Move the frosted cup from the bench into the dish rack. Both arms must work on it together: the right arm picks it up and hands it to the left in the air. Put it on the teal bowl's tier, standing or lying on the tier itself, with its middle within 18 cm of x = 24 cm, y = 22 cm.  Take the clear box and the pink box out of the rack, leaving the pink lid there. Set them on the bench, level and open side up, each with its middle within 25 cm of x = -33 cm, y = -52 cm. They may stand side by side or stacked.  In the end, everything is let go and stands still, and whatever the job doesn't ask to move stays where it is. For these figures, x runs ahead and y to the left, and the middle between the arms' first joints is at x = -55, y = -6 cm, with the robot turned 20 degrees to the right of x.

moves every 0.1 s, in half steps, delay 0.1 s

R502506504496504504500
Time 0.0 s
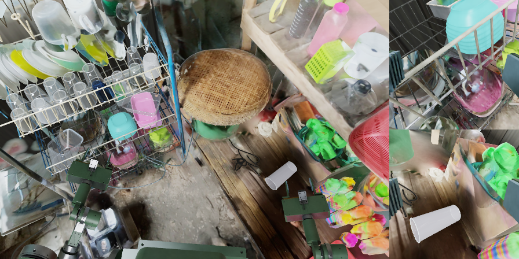C562 R604778335506536593595469505086e616772189 L399778366502539592593532484086e379783224

R503504510495506508500 L496498500
R505514520487514517500 L496498500
R510524529479522523500
R512530537472528530500
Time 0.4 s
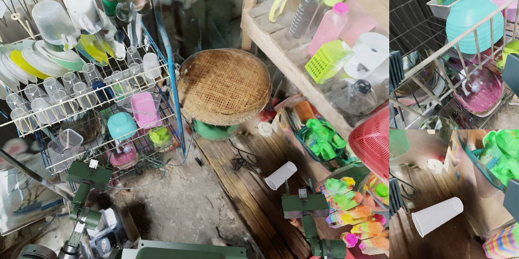C562 R606782338511546588597478500086e611777197 L399778365502539592593532484086e379783224

R515534541470530534500
R515534545470530536500
R515534547468532536500
R515534547468532534500
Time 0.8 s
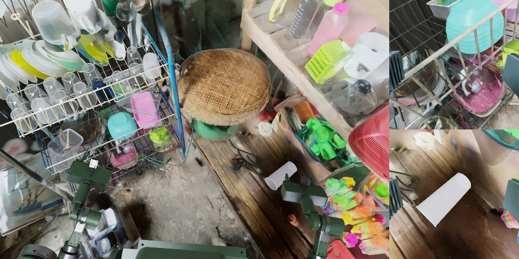C562 R609792345515569570598500480086e598787224 L399778365502539592593532484086e379783224

R515534545470532534500
R515534545468532536500
R515534545468532534500
R515534545468532534500
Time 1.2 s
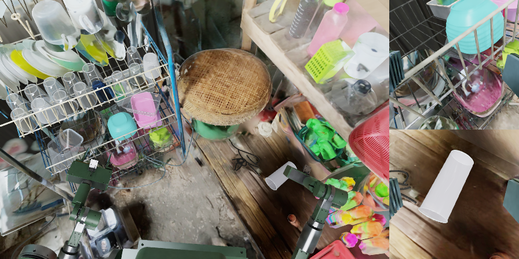C562 R613802353509588546587515454086e592786253 L399778365502539592593532484086e379783224

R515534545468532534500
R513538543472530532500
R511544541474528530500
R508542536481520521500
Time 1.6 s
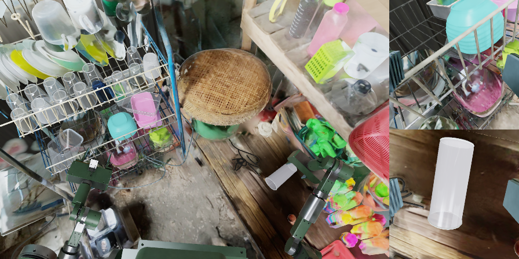C562 R616815361491598520567521429086e592779276 L399778365502539592593532484086e379783224

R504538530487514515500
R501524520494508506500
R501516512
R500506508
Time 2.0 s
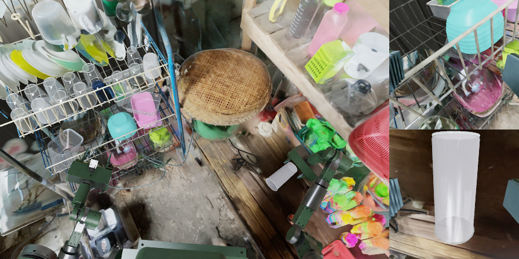C562 R616821365486598514561520423086e593776283 L399778365502539592593532484086e379783224

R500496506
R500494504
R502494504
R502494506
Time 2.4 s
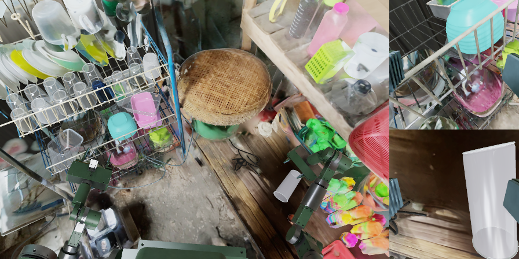C562 R616822365486598514561520423086e594776283 L399778365502539592593532484086e379783224

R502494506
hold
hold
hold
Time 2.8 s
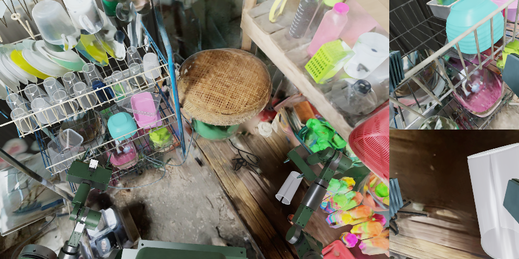C562 R616822365486598514561520423086e594776282 L399778365502539592593532484086e379783224

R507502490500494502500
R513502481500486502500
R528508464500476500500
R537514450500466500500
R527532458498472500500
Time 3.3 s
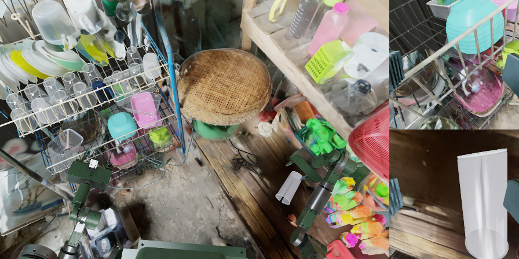C562 R620823360483598513571521433086e598777280 L399778365502539592593532484086e379783224

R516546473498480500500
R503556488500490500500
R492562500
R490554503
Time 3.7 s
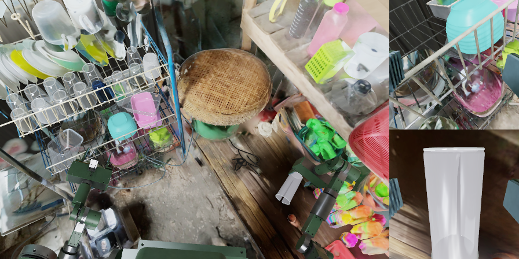C562 R623832356482598511578521441086e602779275 L399778365502539592593532484086e379783224

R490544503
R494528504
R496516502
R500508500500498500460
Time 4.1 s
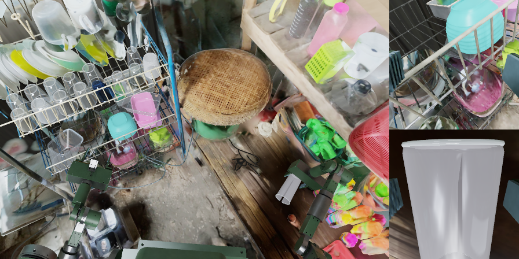C562 R622840356482598511578521441086e601780274 L399778365502539592593532484086e379783224

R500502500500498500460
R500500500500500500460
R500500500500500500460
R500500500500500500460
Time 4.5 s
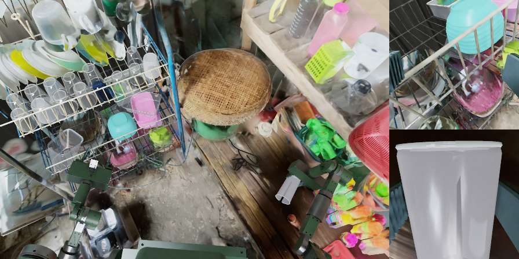C562 R621841357482598511578521442063e601780274 L399778365502539592593532484086e379783224

R500500500500500500460
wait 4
R498490498
R496480498
R488460499 L510500497
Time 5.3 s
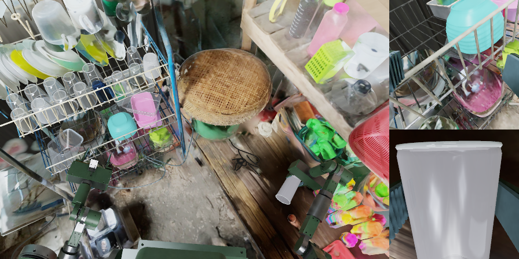C562 R621840356482598511579521442063e600780274 L399778365502539592593532484086e379784224

R480442497 L520498495498502498500
R460432500502500504490 L541498487494506496500e505504510
R442428502504500506490 L557496482492508497500
R418438505506498508490 L573496479492510497500
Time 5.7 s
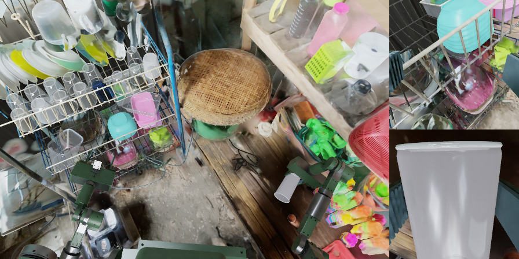C562 R615828356481597511578522442063e597780274 L405778363505542591593530481086e381784225

R402448508507498510490 L585494475490510495500
R388456509509498511490 L588494472488510493500
R382462511509498513490 L589494474490510493500
R378464510509498515490 L587494475490512493500
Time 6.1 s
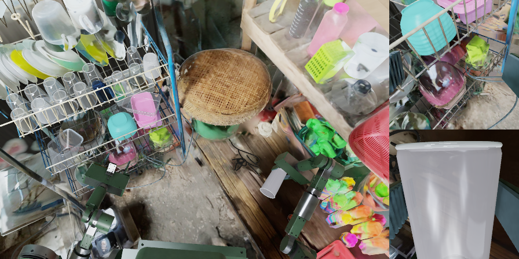C562 R594816358473595517577532444063e586780275 L423778358514549586593524471086e389787229

R376464510511498513490 L587494475490512495500e548508523
R378466510509498513490 L587494475490510495500
R378464512509498515490 L588494472490510493500
R378462512509498513490 L589492474490510493500
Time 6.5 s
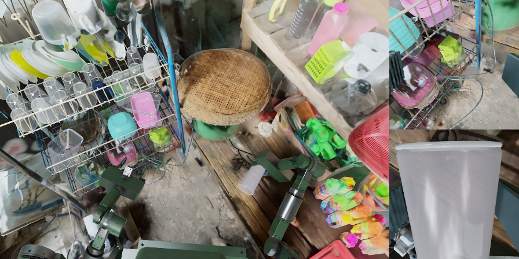C562 R569809360463590523573543447063e571779273 L442776352523555581591517462086e401788233

R376464510509498513490 L587494475490512495500
R376464512511498513490 L589492474490512495500e554500525
R380464509509498513490 L588494472488510493500
R378462510509498513490e465494484 L589494474488510493500
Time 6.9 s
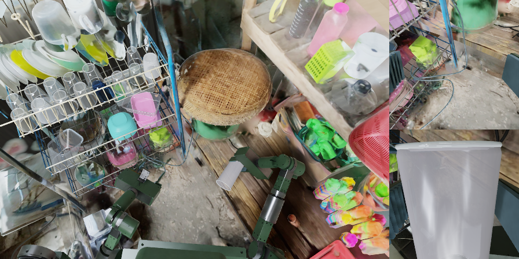C562 R543801363455584529569554452063e557777270 L461775346532560573588510453086e413788237

R378462510511498513490e477498483 L587492475490510493500
R380464509511498513490 L577492477492510495500
R382466509509498513490 L567494480492508495500e526496524
R392466509507498514490e486496495 L547496485494506496500e511500523
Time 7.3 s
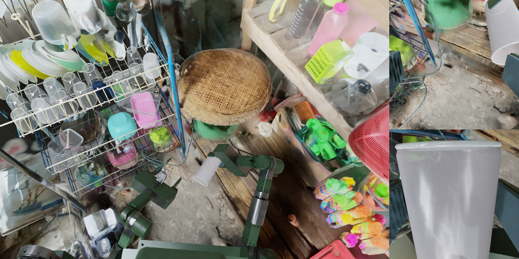C562 R518793365446577535564564457063e549775267 L478774341540564566585502447086e424787240

R410472508507498512490e508504500 L528498492496504498500
R442484506506498506490 L514500497
R462488502 L504498500
R480494501e516506505 Le489504509
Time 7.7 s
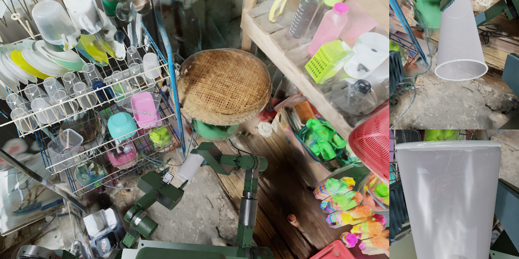C562 R501789367441572537560570460063e547775266 L483774339542565563583500445086e426787242

R494498500e524510504 Le489504509
hold
hold
hold
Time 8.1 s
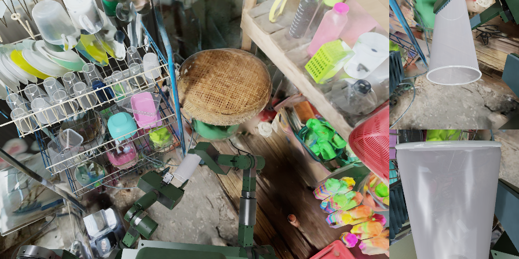C562 R499788366441572537560570461063e549775267 L483773340542565563584499445086e425787243

hold
L502510504
L504520508500498500500
L511538517500496500500
L516550527500494500500
L520550533
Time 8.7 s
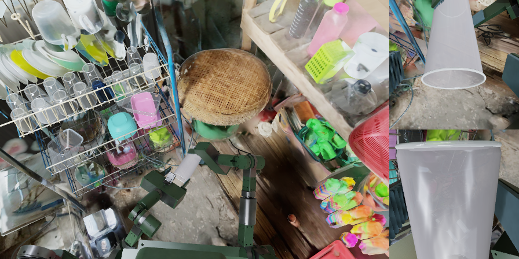C562 R499788366441572537560570461063e549775267 L485779342541564564585499447086e423787243

L522544537e484504529
L520536535e482504535
L516530531
L511518519
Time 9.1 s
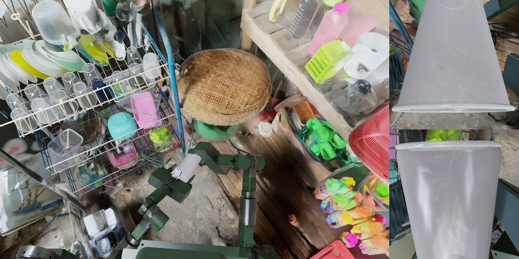C562 R499788366441572537560570461063e549775267 L490788349540565565585499447086e421788246

L505508510
L502504504498500500460e491502515
L500502502498500500460e491502513
L500500502500500502460
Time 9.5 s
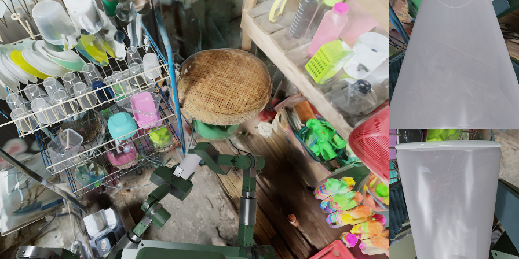C562 R499788367441572537560570460063e549775267 L491790352540565564585499448068e420788248

L500500500502500502460
L500500500500500500460
L500500500500500500460
hold
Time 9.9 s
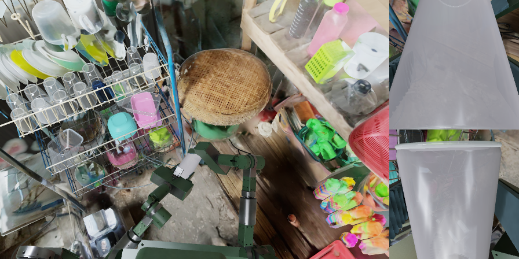C562 R499788367441572537560570460063e549775267 L491790352540565564585499448066e420788249

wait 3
R502500500500500502524
R500500500500500502524
R500500500500500500517
hold
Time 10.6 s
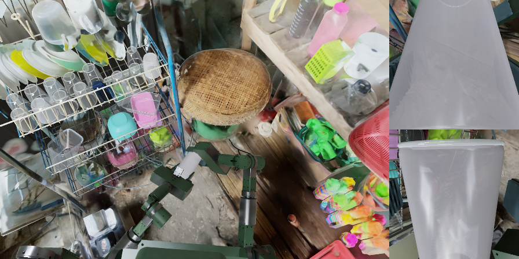C562 R499788367440571537559570461086e549775267 L491790352540565564585499448066e420788249

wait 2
R506492496
R512486493
R527470484e541514509 L492490495500496500490
R541458477502500498500e553518515 L485480487500492500490
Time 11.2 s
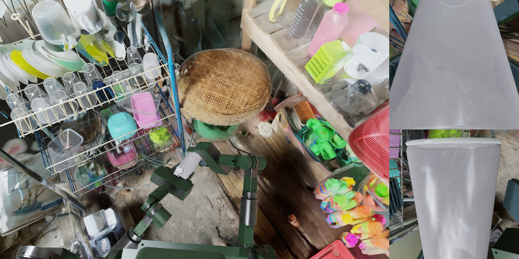C562 R501785365440571537559570461086e550776267 L490790351540565565585500448066e420788248

R563458474507498492500 L466460474500484500490
R574458467509498487500 L450444465500476498490e522496467
R586472469517498477500 L432438464500468498490e526494464
R596486470524496468500e580524491 L418436463500464500490
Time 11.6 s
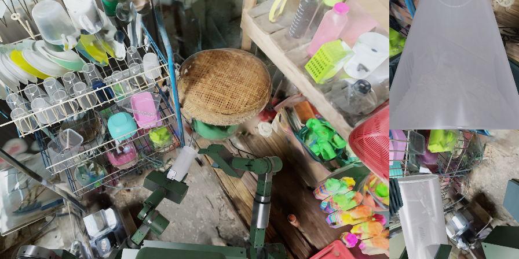C562 R514776360445573541564568465086e561779268 L482781346530565570592500461066e424787243

R604498469526494464500e593528482 L402448476500460500490
R607504473528494462500 L393462493500456498490
R609506473530494460500 L386472503498456498490
R609508473530494460500 L380480509498456500490e506500528
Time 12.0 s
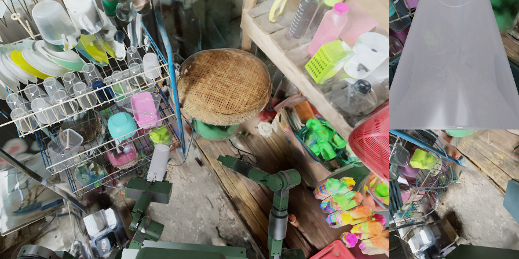C562 R536775353463575554582554481086e579784263 L460770342508565575599500490066e430785238

R610508471530494460500 L377484516498454500490e495504546
R610506471528494460500 L377484522498456500490
R610506471527494458500 L386486531498460500490
R608506471529494458500 L388486539500464498490e471504586
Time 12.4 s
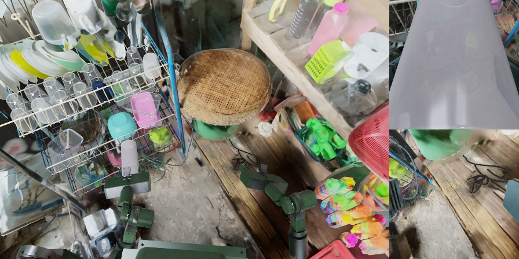C562 R560776348482570569595529495086e601786249 L434767346483567572597500523066e431785247

R608508469530494460500e613478377 L399488554500472498490e448506601
R610508469530494460500e612462365 L402488568500478502490
R608508469528494460500 L417492577500484500490
R608508467527494458500 L429494587500490500490
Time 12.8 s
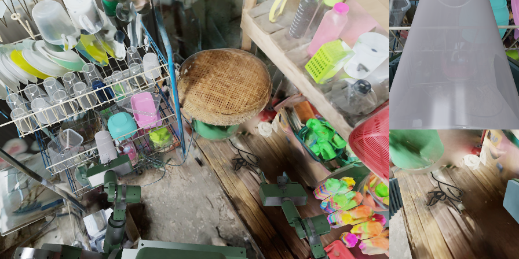C562 R582777342497555583600500504086e625780224 L413765358469568567591500542066e424785264

R596506470524494462500 L432496594e439488584
R582506473520494469500 L438496600e435486580
R555506481515496479500 L442498598
R533506488509498485500e509472455 L444502598
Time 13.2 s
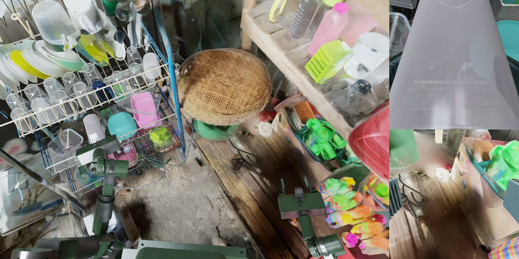C562 R601777337505539592596474506086e642766202 L399765378467568566589500545066e414783280

R516502495504500494500 L447512589
R504502498 L453524581
L460538573
L462544566
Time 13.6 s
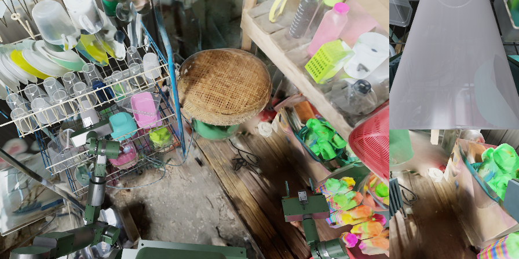C562 R604777336507536593595469505086e643763197 L389770397467567566589500545066e407779290

L468550560
L468550560
L470550558
L469546556
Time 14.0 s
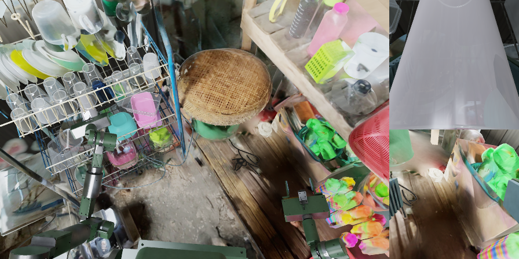C562 R604777336507536593595469505086e643763197 L382781410467567566589500545066e401778293

L473542552
L475540550
L478534537
L484530529
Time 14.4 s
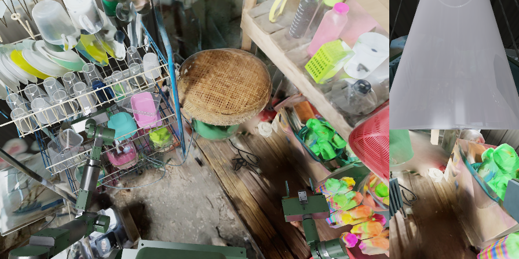C562 R604777336507536593595469505086e643763197 L377790421467568566589501545066e397775296

L491524517
L497518508
L498512504
L498506500
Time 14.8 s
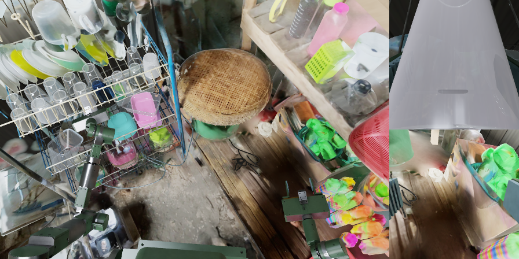C562 R604777336507536593595469505086e643763197 L375795424467567566589500545066e396775298

L498504500
hold
hold
hold
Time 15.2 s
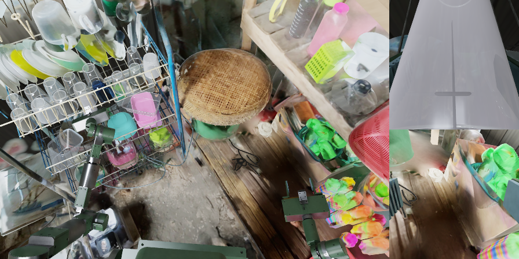C562 R604777336507536593595469505086e643763197 L375795424467567566589500545066e396775298

hold
L500500500500498500521
L500500500500498500521
L500500500500500500515
hold
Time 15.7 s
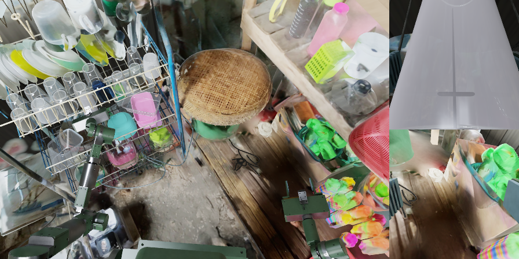C562 R604777336507536593595469505086e643763197 L375795424467567566589500545086e396775298

hold
hold
L502496496
L504490494
L511478481
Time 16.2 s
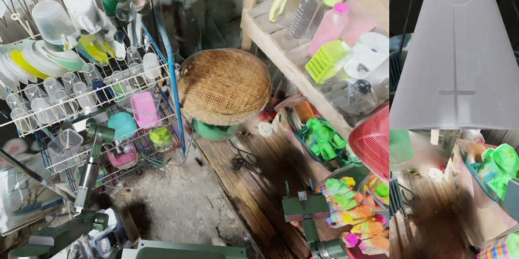C562 R604777336507536593595469505086e643763197 L375795424466567566589500546086e396775297

L516468471
L523456456
L529448444
L538446432
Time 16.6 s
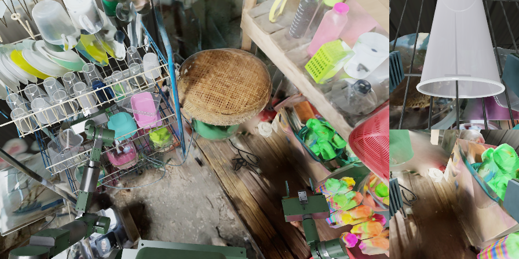C562 R604777336507536593595469505086e643763197 L378786416466567566589500546086e399776295

L541444425
L547446419
L553446413
L563448418500504500500
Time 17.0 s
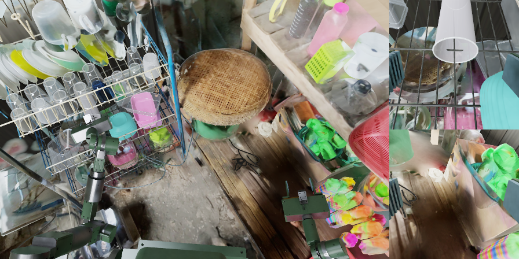C562 R604777336507536593595469505086e643763197 L387774400466567566589500546086e405779289

L569448424500508500500
L581454445502516502493
L590460468502522506493
L604468496502530508489
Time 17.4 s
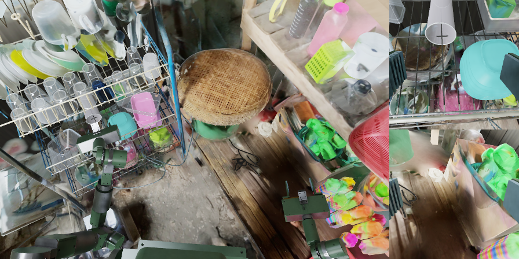C562 R604777336507536593595469505086e643763197 L403763386471566569593501538081e413780286

L609474515502534508491
L608480529502536508488
L613480541503540510490
L611484543503540510487
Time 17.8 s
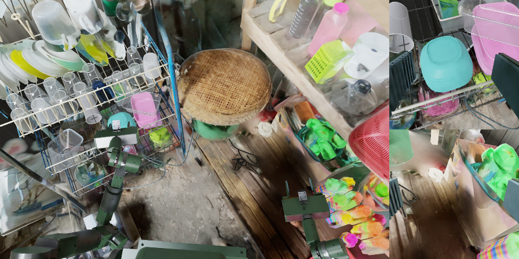C562 R604777336507536593595469505086e643763197 L426758390485563576599507513065e417779289

L613484545503542510490
L599484538502536508490
L584486533502530506492
L558490522502522504494e490484529
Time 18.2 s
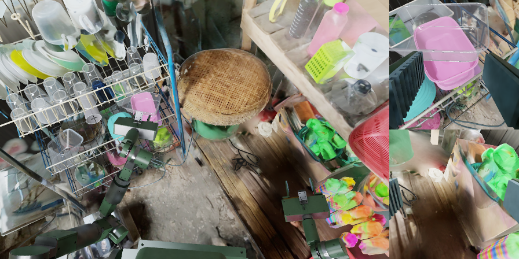C562 R604777336507536593595469505086e643763197 L448755398503562579598513485049e418775296

L535492514502514504500e485490521
L514498507
L502500504
hold
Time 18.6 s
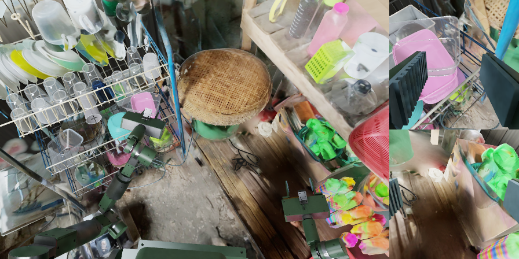C562 R604777336507536593595469505086e643763197 L455754401510561579596515477045e417773300

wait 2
L501504510
L501508520
L500518538
L501526556500502500500
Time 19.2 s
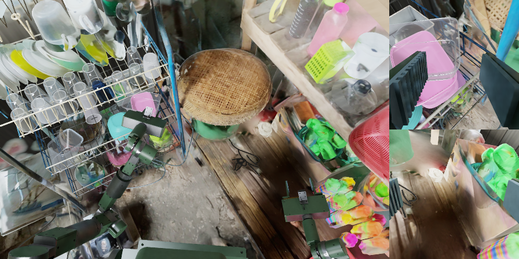C562 R604777336507536593595469505086e643763197 L456756404510561579596515476045e417772301

L503532556
L505534552500502500500
L507536544
L506536538
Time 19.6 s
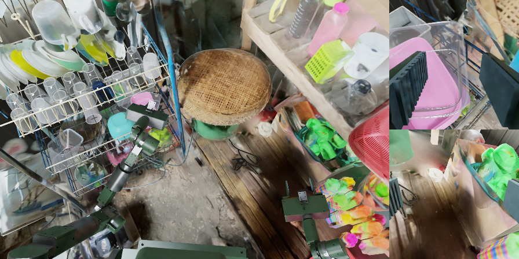C562 R604777336507536593595469505086e643763197 L457763415511561578595516474045e415771303

L506532530500500498492
L505528524500500498492
L505518514500500500493
L500508508500500500495
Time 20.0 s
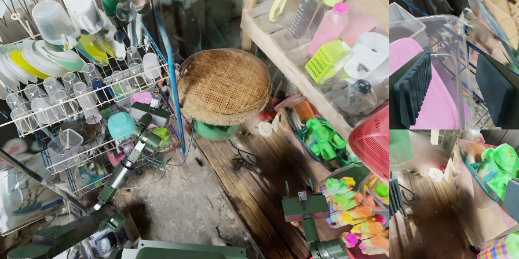C562 R604777336507536593595469505086e643763197 L459769421512561578595516474037e414770304

L500504504500500500464
L500502502500500500465
L500500500500500498482
hold
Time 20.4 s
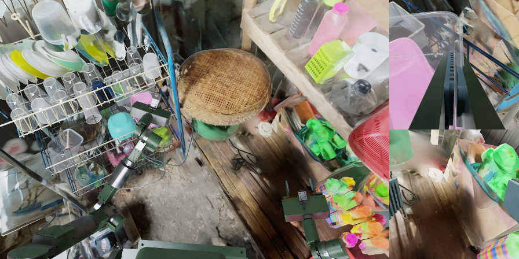C562 R604777336507536593595469505086e643763197 L459770422512561578595516473002e414770304

hold
hold
L500492498
L502486496
L504476494
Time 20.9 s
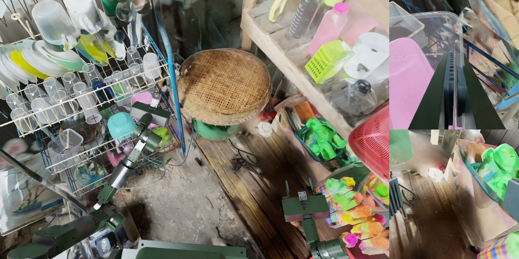C562 R604777336507536593595469505086e643763197 L459769422512561578595515474002e414770305

L505468490
L505472492
L506482496
L502490498
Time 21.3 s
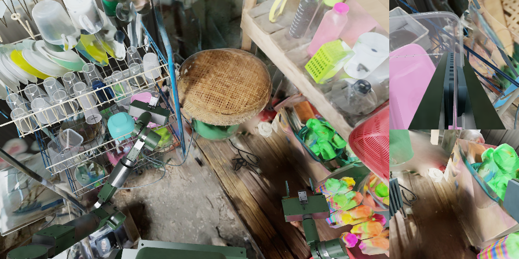C562 R604777336507536593595469505086e643763197 L458764421511561578596515475002e415769306

hold
hold
hold
L505500488
L511500477
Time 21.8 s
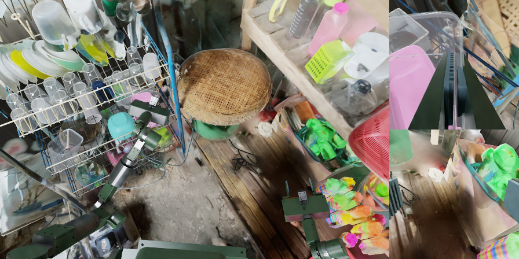C562 R604777336507536593595469505086e643763197 L459763420512561578596515474002e416769306

L523500452
L532500432
L541500413
L544500403
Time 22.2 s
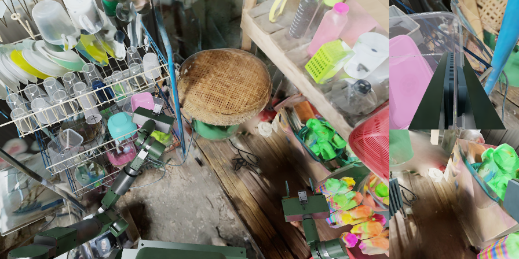C562 R604777336507536593595469505086e643763197 L464763409512561578595515474002e419772300

L546502401e517522455
L544502403e512520461
L546506403
L548510407500504500498
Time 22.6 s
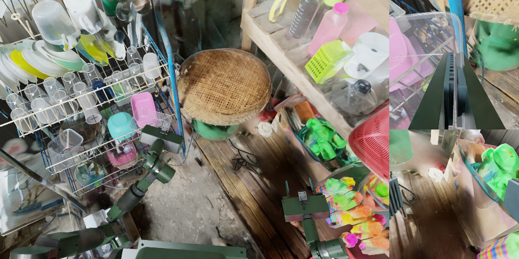C562 R604777336507536593595469505086e643763197 L474763388512561578595516474002e423777290

L559524410500512500498e503520452
L565538416498518500498e495522450
L571550421498524500498
L575560425500528500498
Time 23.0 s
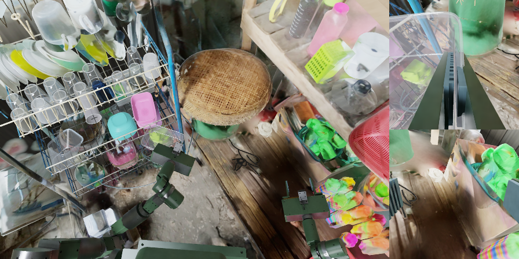C562 R604777336507536593595469505086e643763197 L488768369520561576592515464002e424782279

L580568427500530500498
L580572427500532500498e491520424
L582572431498532500498e503518420
L584576433498530500498
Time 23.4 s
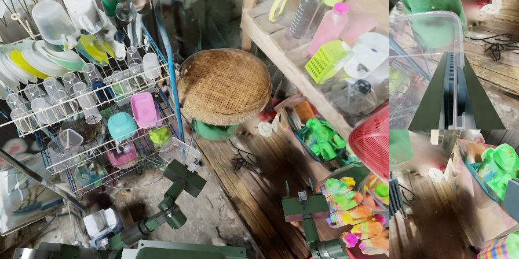C562 R604777336507536593595469505086e643763197 L504782354537561570581516444002e420786267

L589572442500528500498
L589570448500526500498e519502455
L591572456500524500498e537498450
L598572460498522498498
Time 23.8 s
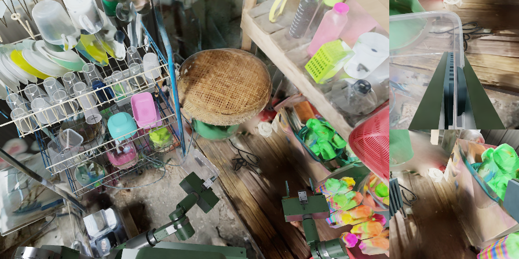C562 R604777336507536593595469505086e643763197 L523797342550561561568516428002e422787258

L598574468498520500498
L601572474500520500498e552488491
L601570476500518500498e561484488
L601570476498516498498
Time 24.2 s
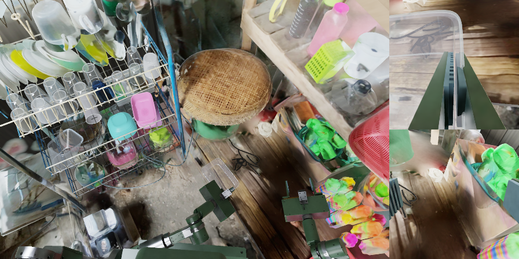C562 R604777336507536593595469505086e643763197 L545813336559561553556516419002e431785256

L597566482500516498498
L589562486500514500498
L576560491500510500498e561470514
L560556496500508500498e557470510
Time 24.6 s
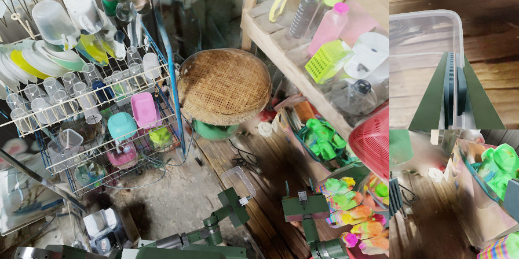C562 R604777336507536593595469505086e643763197 L564829331565561545546515413002e443780259

L542544501
L528538504
L516530503
L506522506
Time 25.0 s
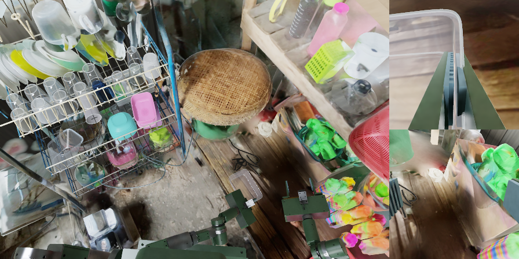C562 R604777336507536593595469505086e643763197 L572839331566562543544515412002e451776262

L504512502
L502506500
hold
hold
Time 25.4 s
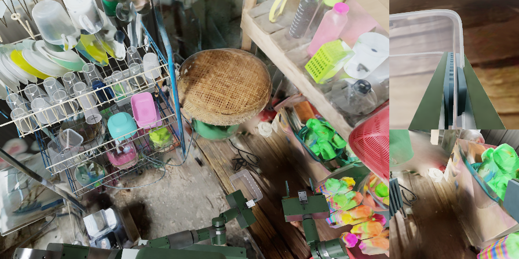C562 R604777336507536593595469505086e643763197 L573841332566561543544515412002e451775266

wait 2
L500500502500500500530
L500500500500500500530
L500500500500500500517
hold
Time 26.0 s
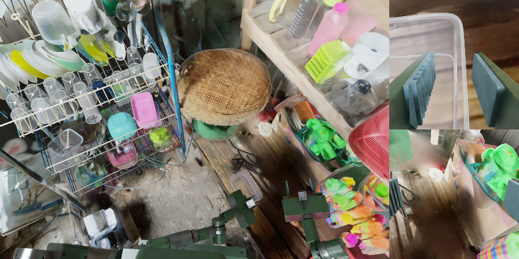C562 R604777336507536593595469505086e643763197 L573841332566561544544515412032e451775266

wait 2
L496492498
L492482495
L479464491
L467448490500498500500
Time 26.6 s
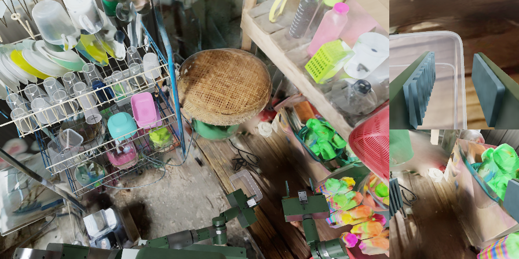C562 R604777336507536593595469505086e643763197 L573836331567560544544515412032e449776265

L450438497498492498500e459528456
L434434504496486498500e462526444
L417432515496476496500
L407434526496472496500
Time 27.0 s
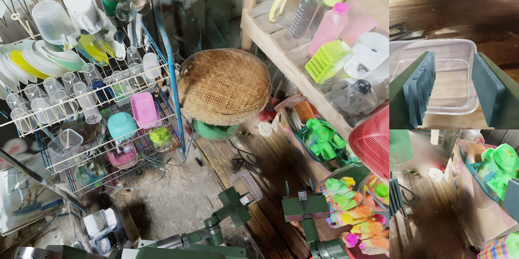C562 R604777336507536593595469505086e643763197 L561822332564560548552513415032e441781257

L398436530494468494500
L396434533494468494500
L396434533494468494500
L400434534496468494500
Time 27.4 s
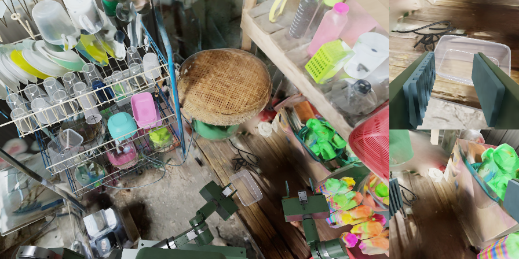C562 R604777336507536593595469505086e643763197 L540808339554560559570507429032e436784247

L396436537496466494500
L396436537494466494500
L398440538496468494500
L396440541496468494500e491504517
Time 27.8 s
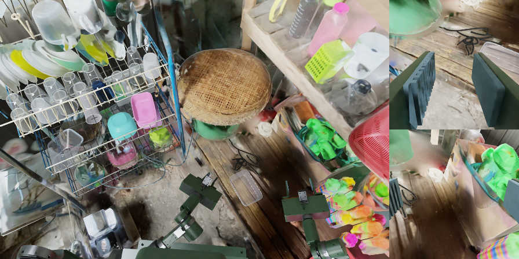C562 R604777336507536593595469505086e643763197 L517794347540561569586502449032e435784242

L393448545496468492500e482508535
L393448551500470492500
L391456553500470494500
L391458555498468492500e479506553
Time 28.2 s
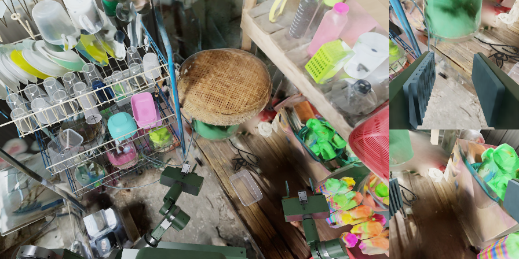C562 R604777336507536593595469505086e643763197 L494783357526561575595496470032e434784246

L391462557497468490500e466508568
L390460561500470494500
L393464559500472492500
L391464559501470490500e468498568
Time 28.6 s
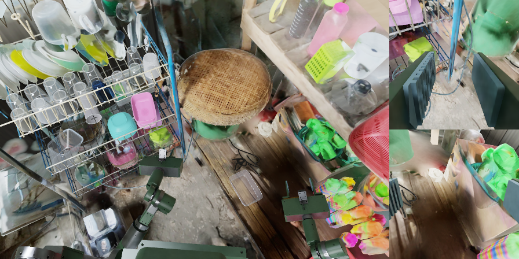C562 R604777336507536593595469505086e643763197 L470775369511561579599490494032e430785257

L396464561501470492500e457498581
L398466566500472496500
L414474571500476496500
L427478577500478496500e473482578
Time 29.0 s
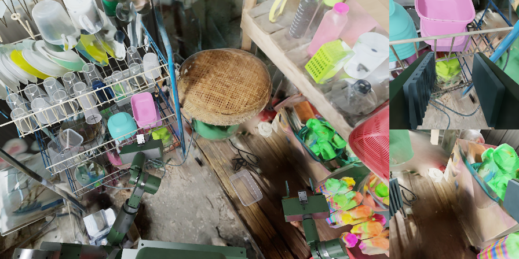C562 R604777336507536593595469505086e643763197 L448768383497561579598485515032e425783272

L444486574500484496500e465482576
L460488569502488500500
L477496548500492500505
L488496531500496500505
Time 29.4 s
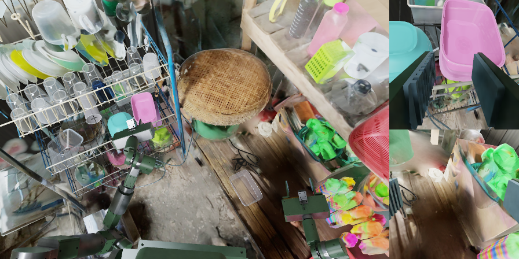C562 R604777336507536593595469505086e643763197 L438766397489561578595483526033e422780284

L495500514e481496517
L498498504e481500509
hold
hold
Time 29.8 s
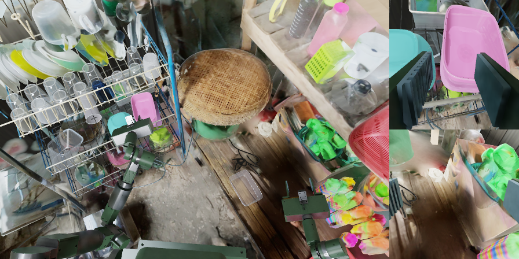C562 R604777336507536593595469505086e643763197 L436766400488561578594482528036e420779288

hold
L499506510
L495510520
L488520539
L483526555
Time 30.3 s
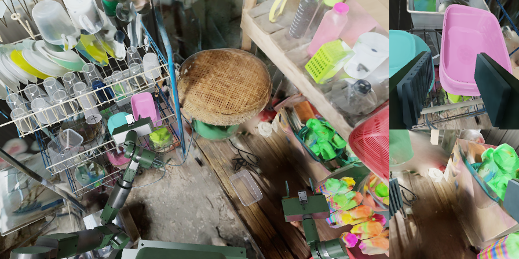C562 R604777336507536593595469505086e643763197 L436768403488561578595483528036e419778289

L482530557
L483534553500498500500
L485536545
L488536537
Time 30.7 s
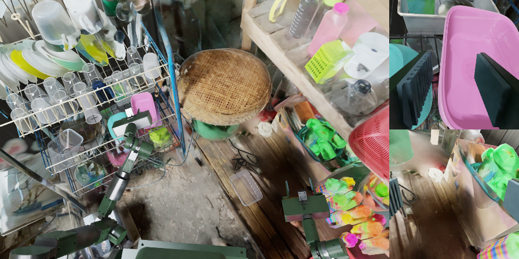C562 R604777336507536593595469505086e643763197 L432775414488561578594482528036e415777293

L490532531500500500492
L492528525500500500492
L495518516500500500494
L497510508
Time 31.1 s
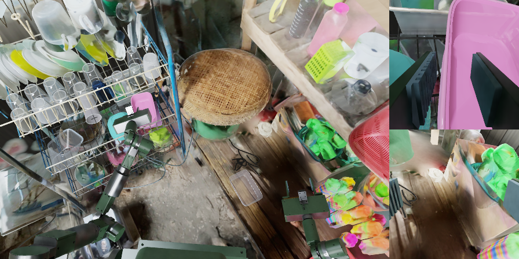C562 R604777336507536593595469505086e643763197 L431782420488561578594483528029e413776295

L498504504500500500472
L500500502500500500473
L500500500502500500489
hold
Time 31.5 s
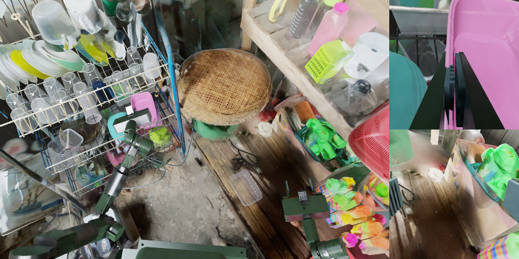C562 R604777336507536593595469505086e643763197 L430782421488561578594482528002e413776295

hold
hold
L502492500
L500484500
L500468498
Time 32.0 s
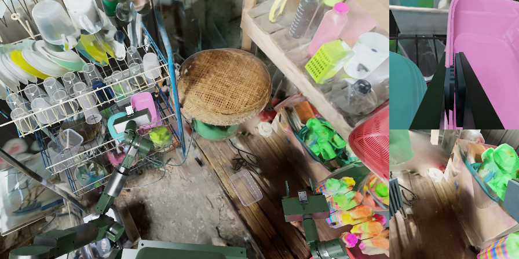C562 R604777336507536593595469505086e643763197 L430782421488561578594482529002e413776295

L502454498
L502448500
L502448500
L502462500
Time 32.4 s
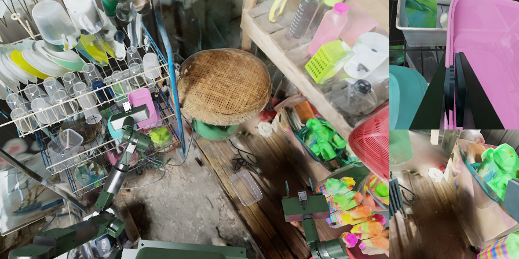C562 R604777336507536593595469505086e643763197 L429773421487561578594483529002e413774298

L502476500
L500488498
hold
hold
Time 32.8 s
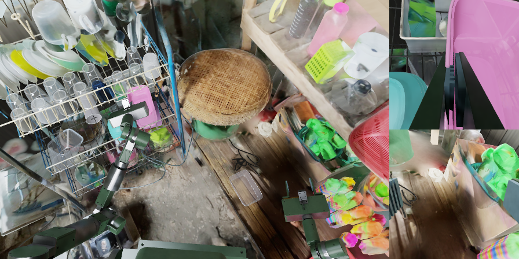C562 R604777336507536593595469505086e643763197 L429768421487561578594482529002e414773300

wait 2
L505500490
L511500479
L523500454
L532500432
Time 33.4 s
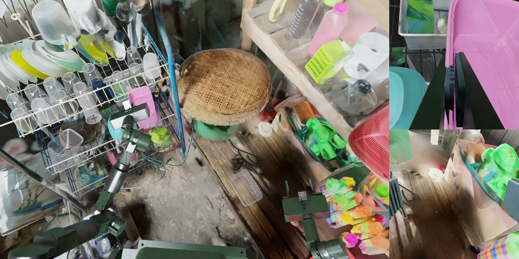C562 R604777336507536593595469505086e643763197 L432768417488561579594482529002e416774298

L543502415
L546502405
L548500401
L548500401e511520449
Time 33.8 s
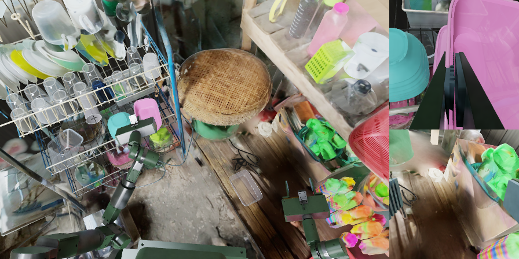C562 R604777336507536593595469505086e643763197 L440767399488560579594483528002e421779287

L552504405498502498498e501518454
L554506408498506500499
L565516416500512500498
L577522421500518498498
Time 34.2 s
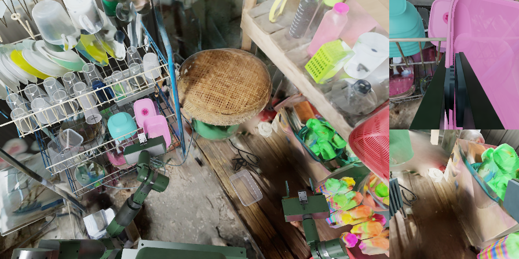C562 R604777336507536593595469505086e643763197 L452768379490561578595483525002e423783276

L588530428500526500498e483516455
L598536432500532500498e477516455
L600540434500534500499
L604540433500536500499
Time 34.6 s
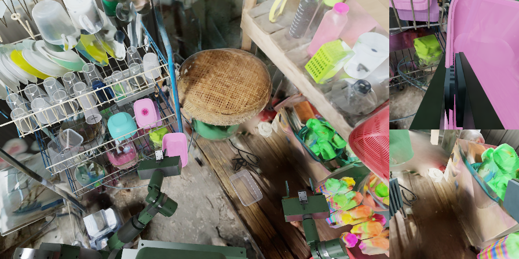C562 R604777336507536593595469505086e643763197 L472774364507561579598482505002e422786266

L604542435498538500499
L604542435498536500499e508506441
L604540435500536500499e518504435
L606540433500536498499
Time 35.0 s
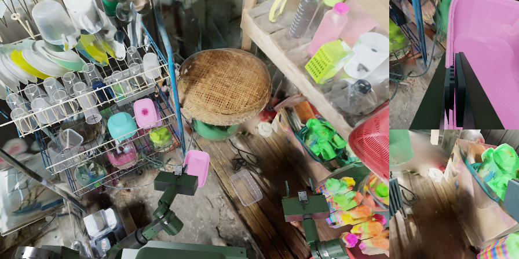C562 R604777336507536593595469505086e643763197 L494782350528561574596483478002e420788257

L604542435500536500499
L602540440500534500498e520498463
L603544442500534500498e531496454
L605546441498532498498
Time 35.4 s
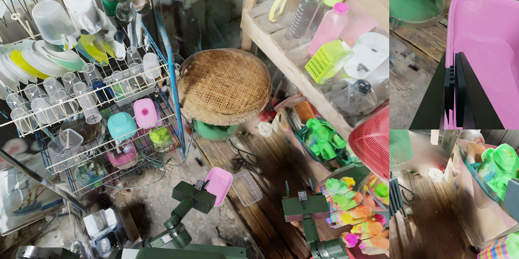C562 R604777336507536593595469505086e643763197 L517791337547561564587483453002e423788250

L605550445498530500498
L603550451500530500498e533492488
L603552453502530498498e541490483
L603556453500528498499
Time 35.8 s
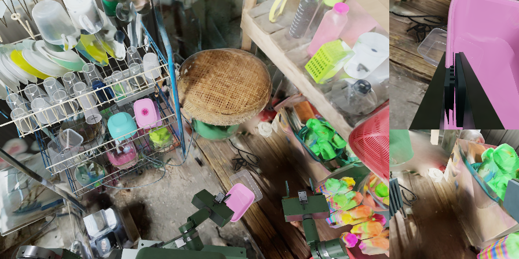C562 R604777336507536593595469505086e643763197 L540802325561561551573483434002e428786248

L604556457500528500499
L604554459500528500499e553482515
L602552462500526500499e561478508
L600554460498524498499
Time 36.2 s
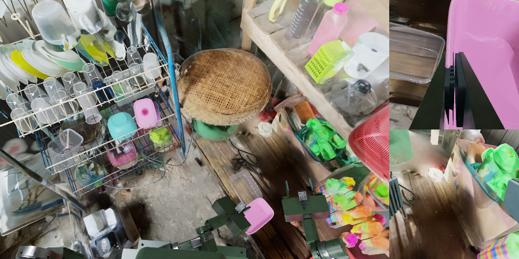C562 R604777336507536593595469505086e643763197 L562815316570561537557483420002e437783251

L584554471500522498498
L569558482500516500498
L552556491500510500498e552474505
L538554500e544476505
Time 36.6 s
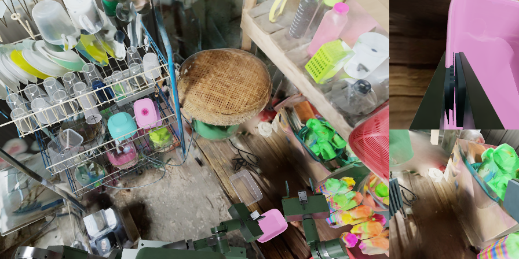C562 R604777336507536593595469505086e643763197 L579830310575561526545483412002e447778258

L524554501
L518544505
L508534503
L504522506
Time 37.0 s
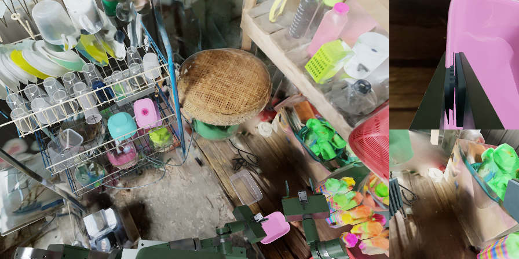C562 R604777336507536593595469505086e643763197 L583839309575561525545481413002e452775262

L502514502
L500506502
hold
hold
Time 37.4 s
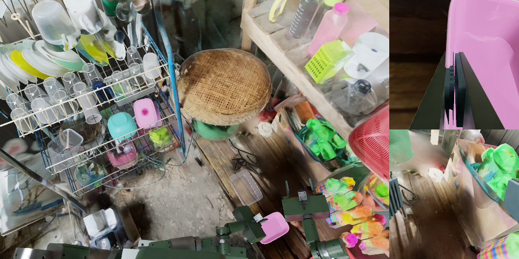C562 R604777336507536593595469505086e643763197 L583842310575561525544482412002e452774265

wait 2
L500500500500502500529
L500502500500502500528
L500500502500500500516
hold
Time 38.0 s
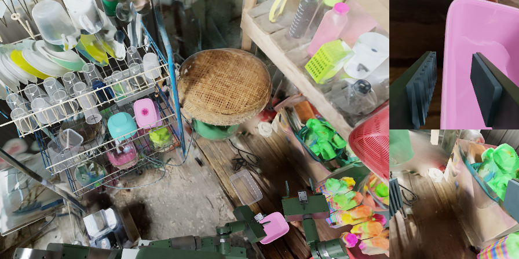C562 R604777336507536593595469505086e643763197 L584841310575561525544482412030e452774266

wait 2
L496492498
L494486496
L487466491
L477452489e475522459
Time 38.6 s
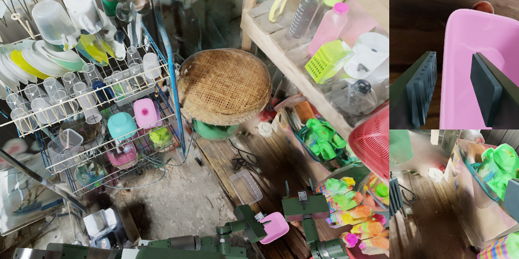C562 R604777336507536593595469505086e643763197 L583837310576560525544482412030e450775265

L461442486e466526444
L451432481
L437430480
L427428479e450526443
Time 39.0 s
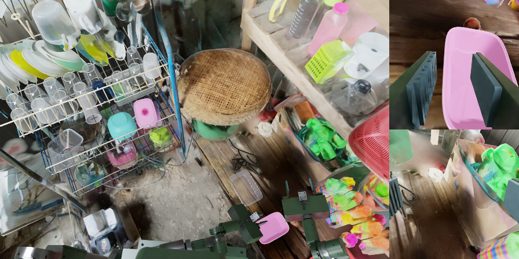C562 R604777336507536593595469505086e643763197 L575823307576560526544482412030e442781257

L429436482e466518430
L437442482
L457464487
L473480492e498500460
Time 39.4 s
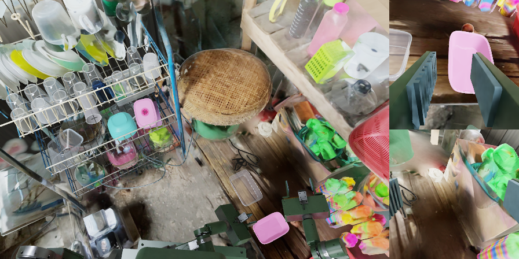C562 R604777336507536593595469505086e643763197 L561810304576560526544482412030e434785248

L488492495e508496463
L496502498
hold
hold
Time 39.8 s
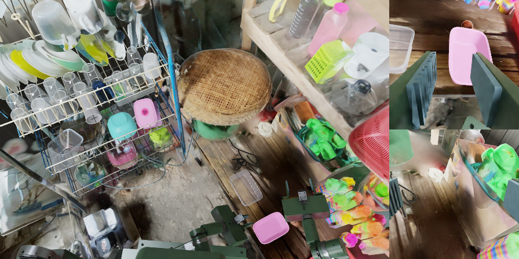C562 R604777336507536593595469505086e643763197 L558809303575561525544482412030e433785243

hold
hold
hold
hold
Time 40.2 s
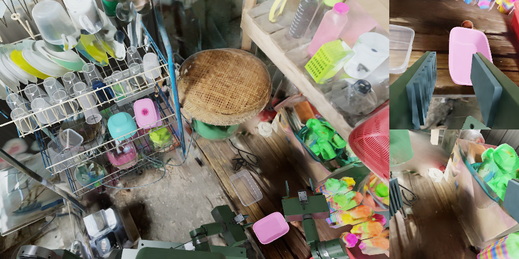C562 R604777336507536593595469505086e643763197 L558809303575561525544482412030e433785243

hold
hold
hold
hold
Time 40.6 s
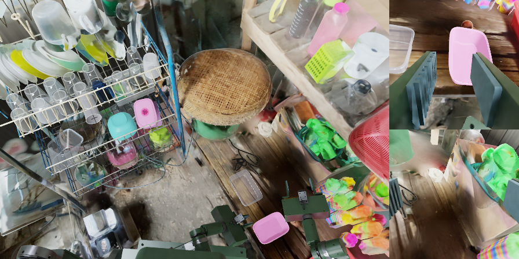C562 R604777336507536593595469505086e643763197 L558809303575561525544482412030e433785243

hold
hold
hold
hold
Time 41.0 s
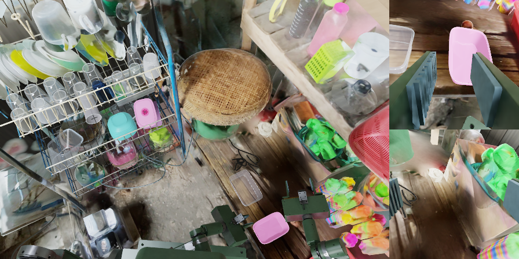C562 R604777336507536593595469505086e643763197 L558809303575561525544482412030e433785243

done
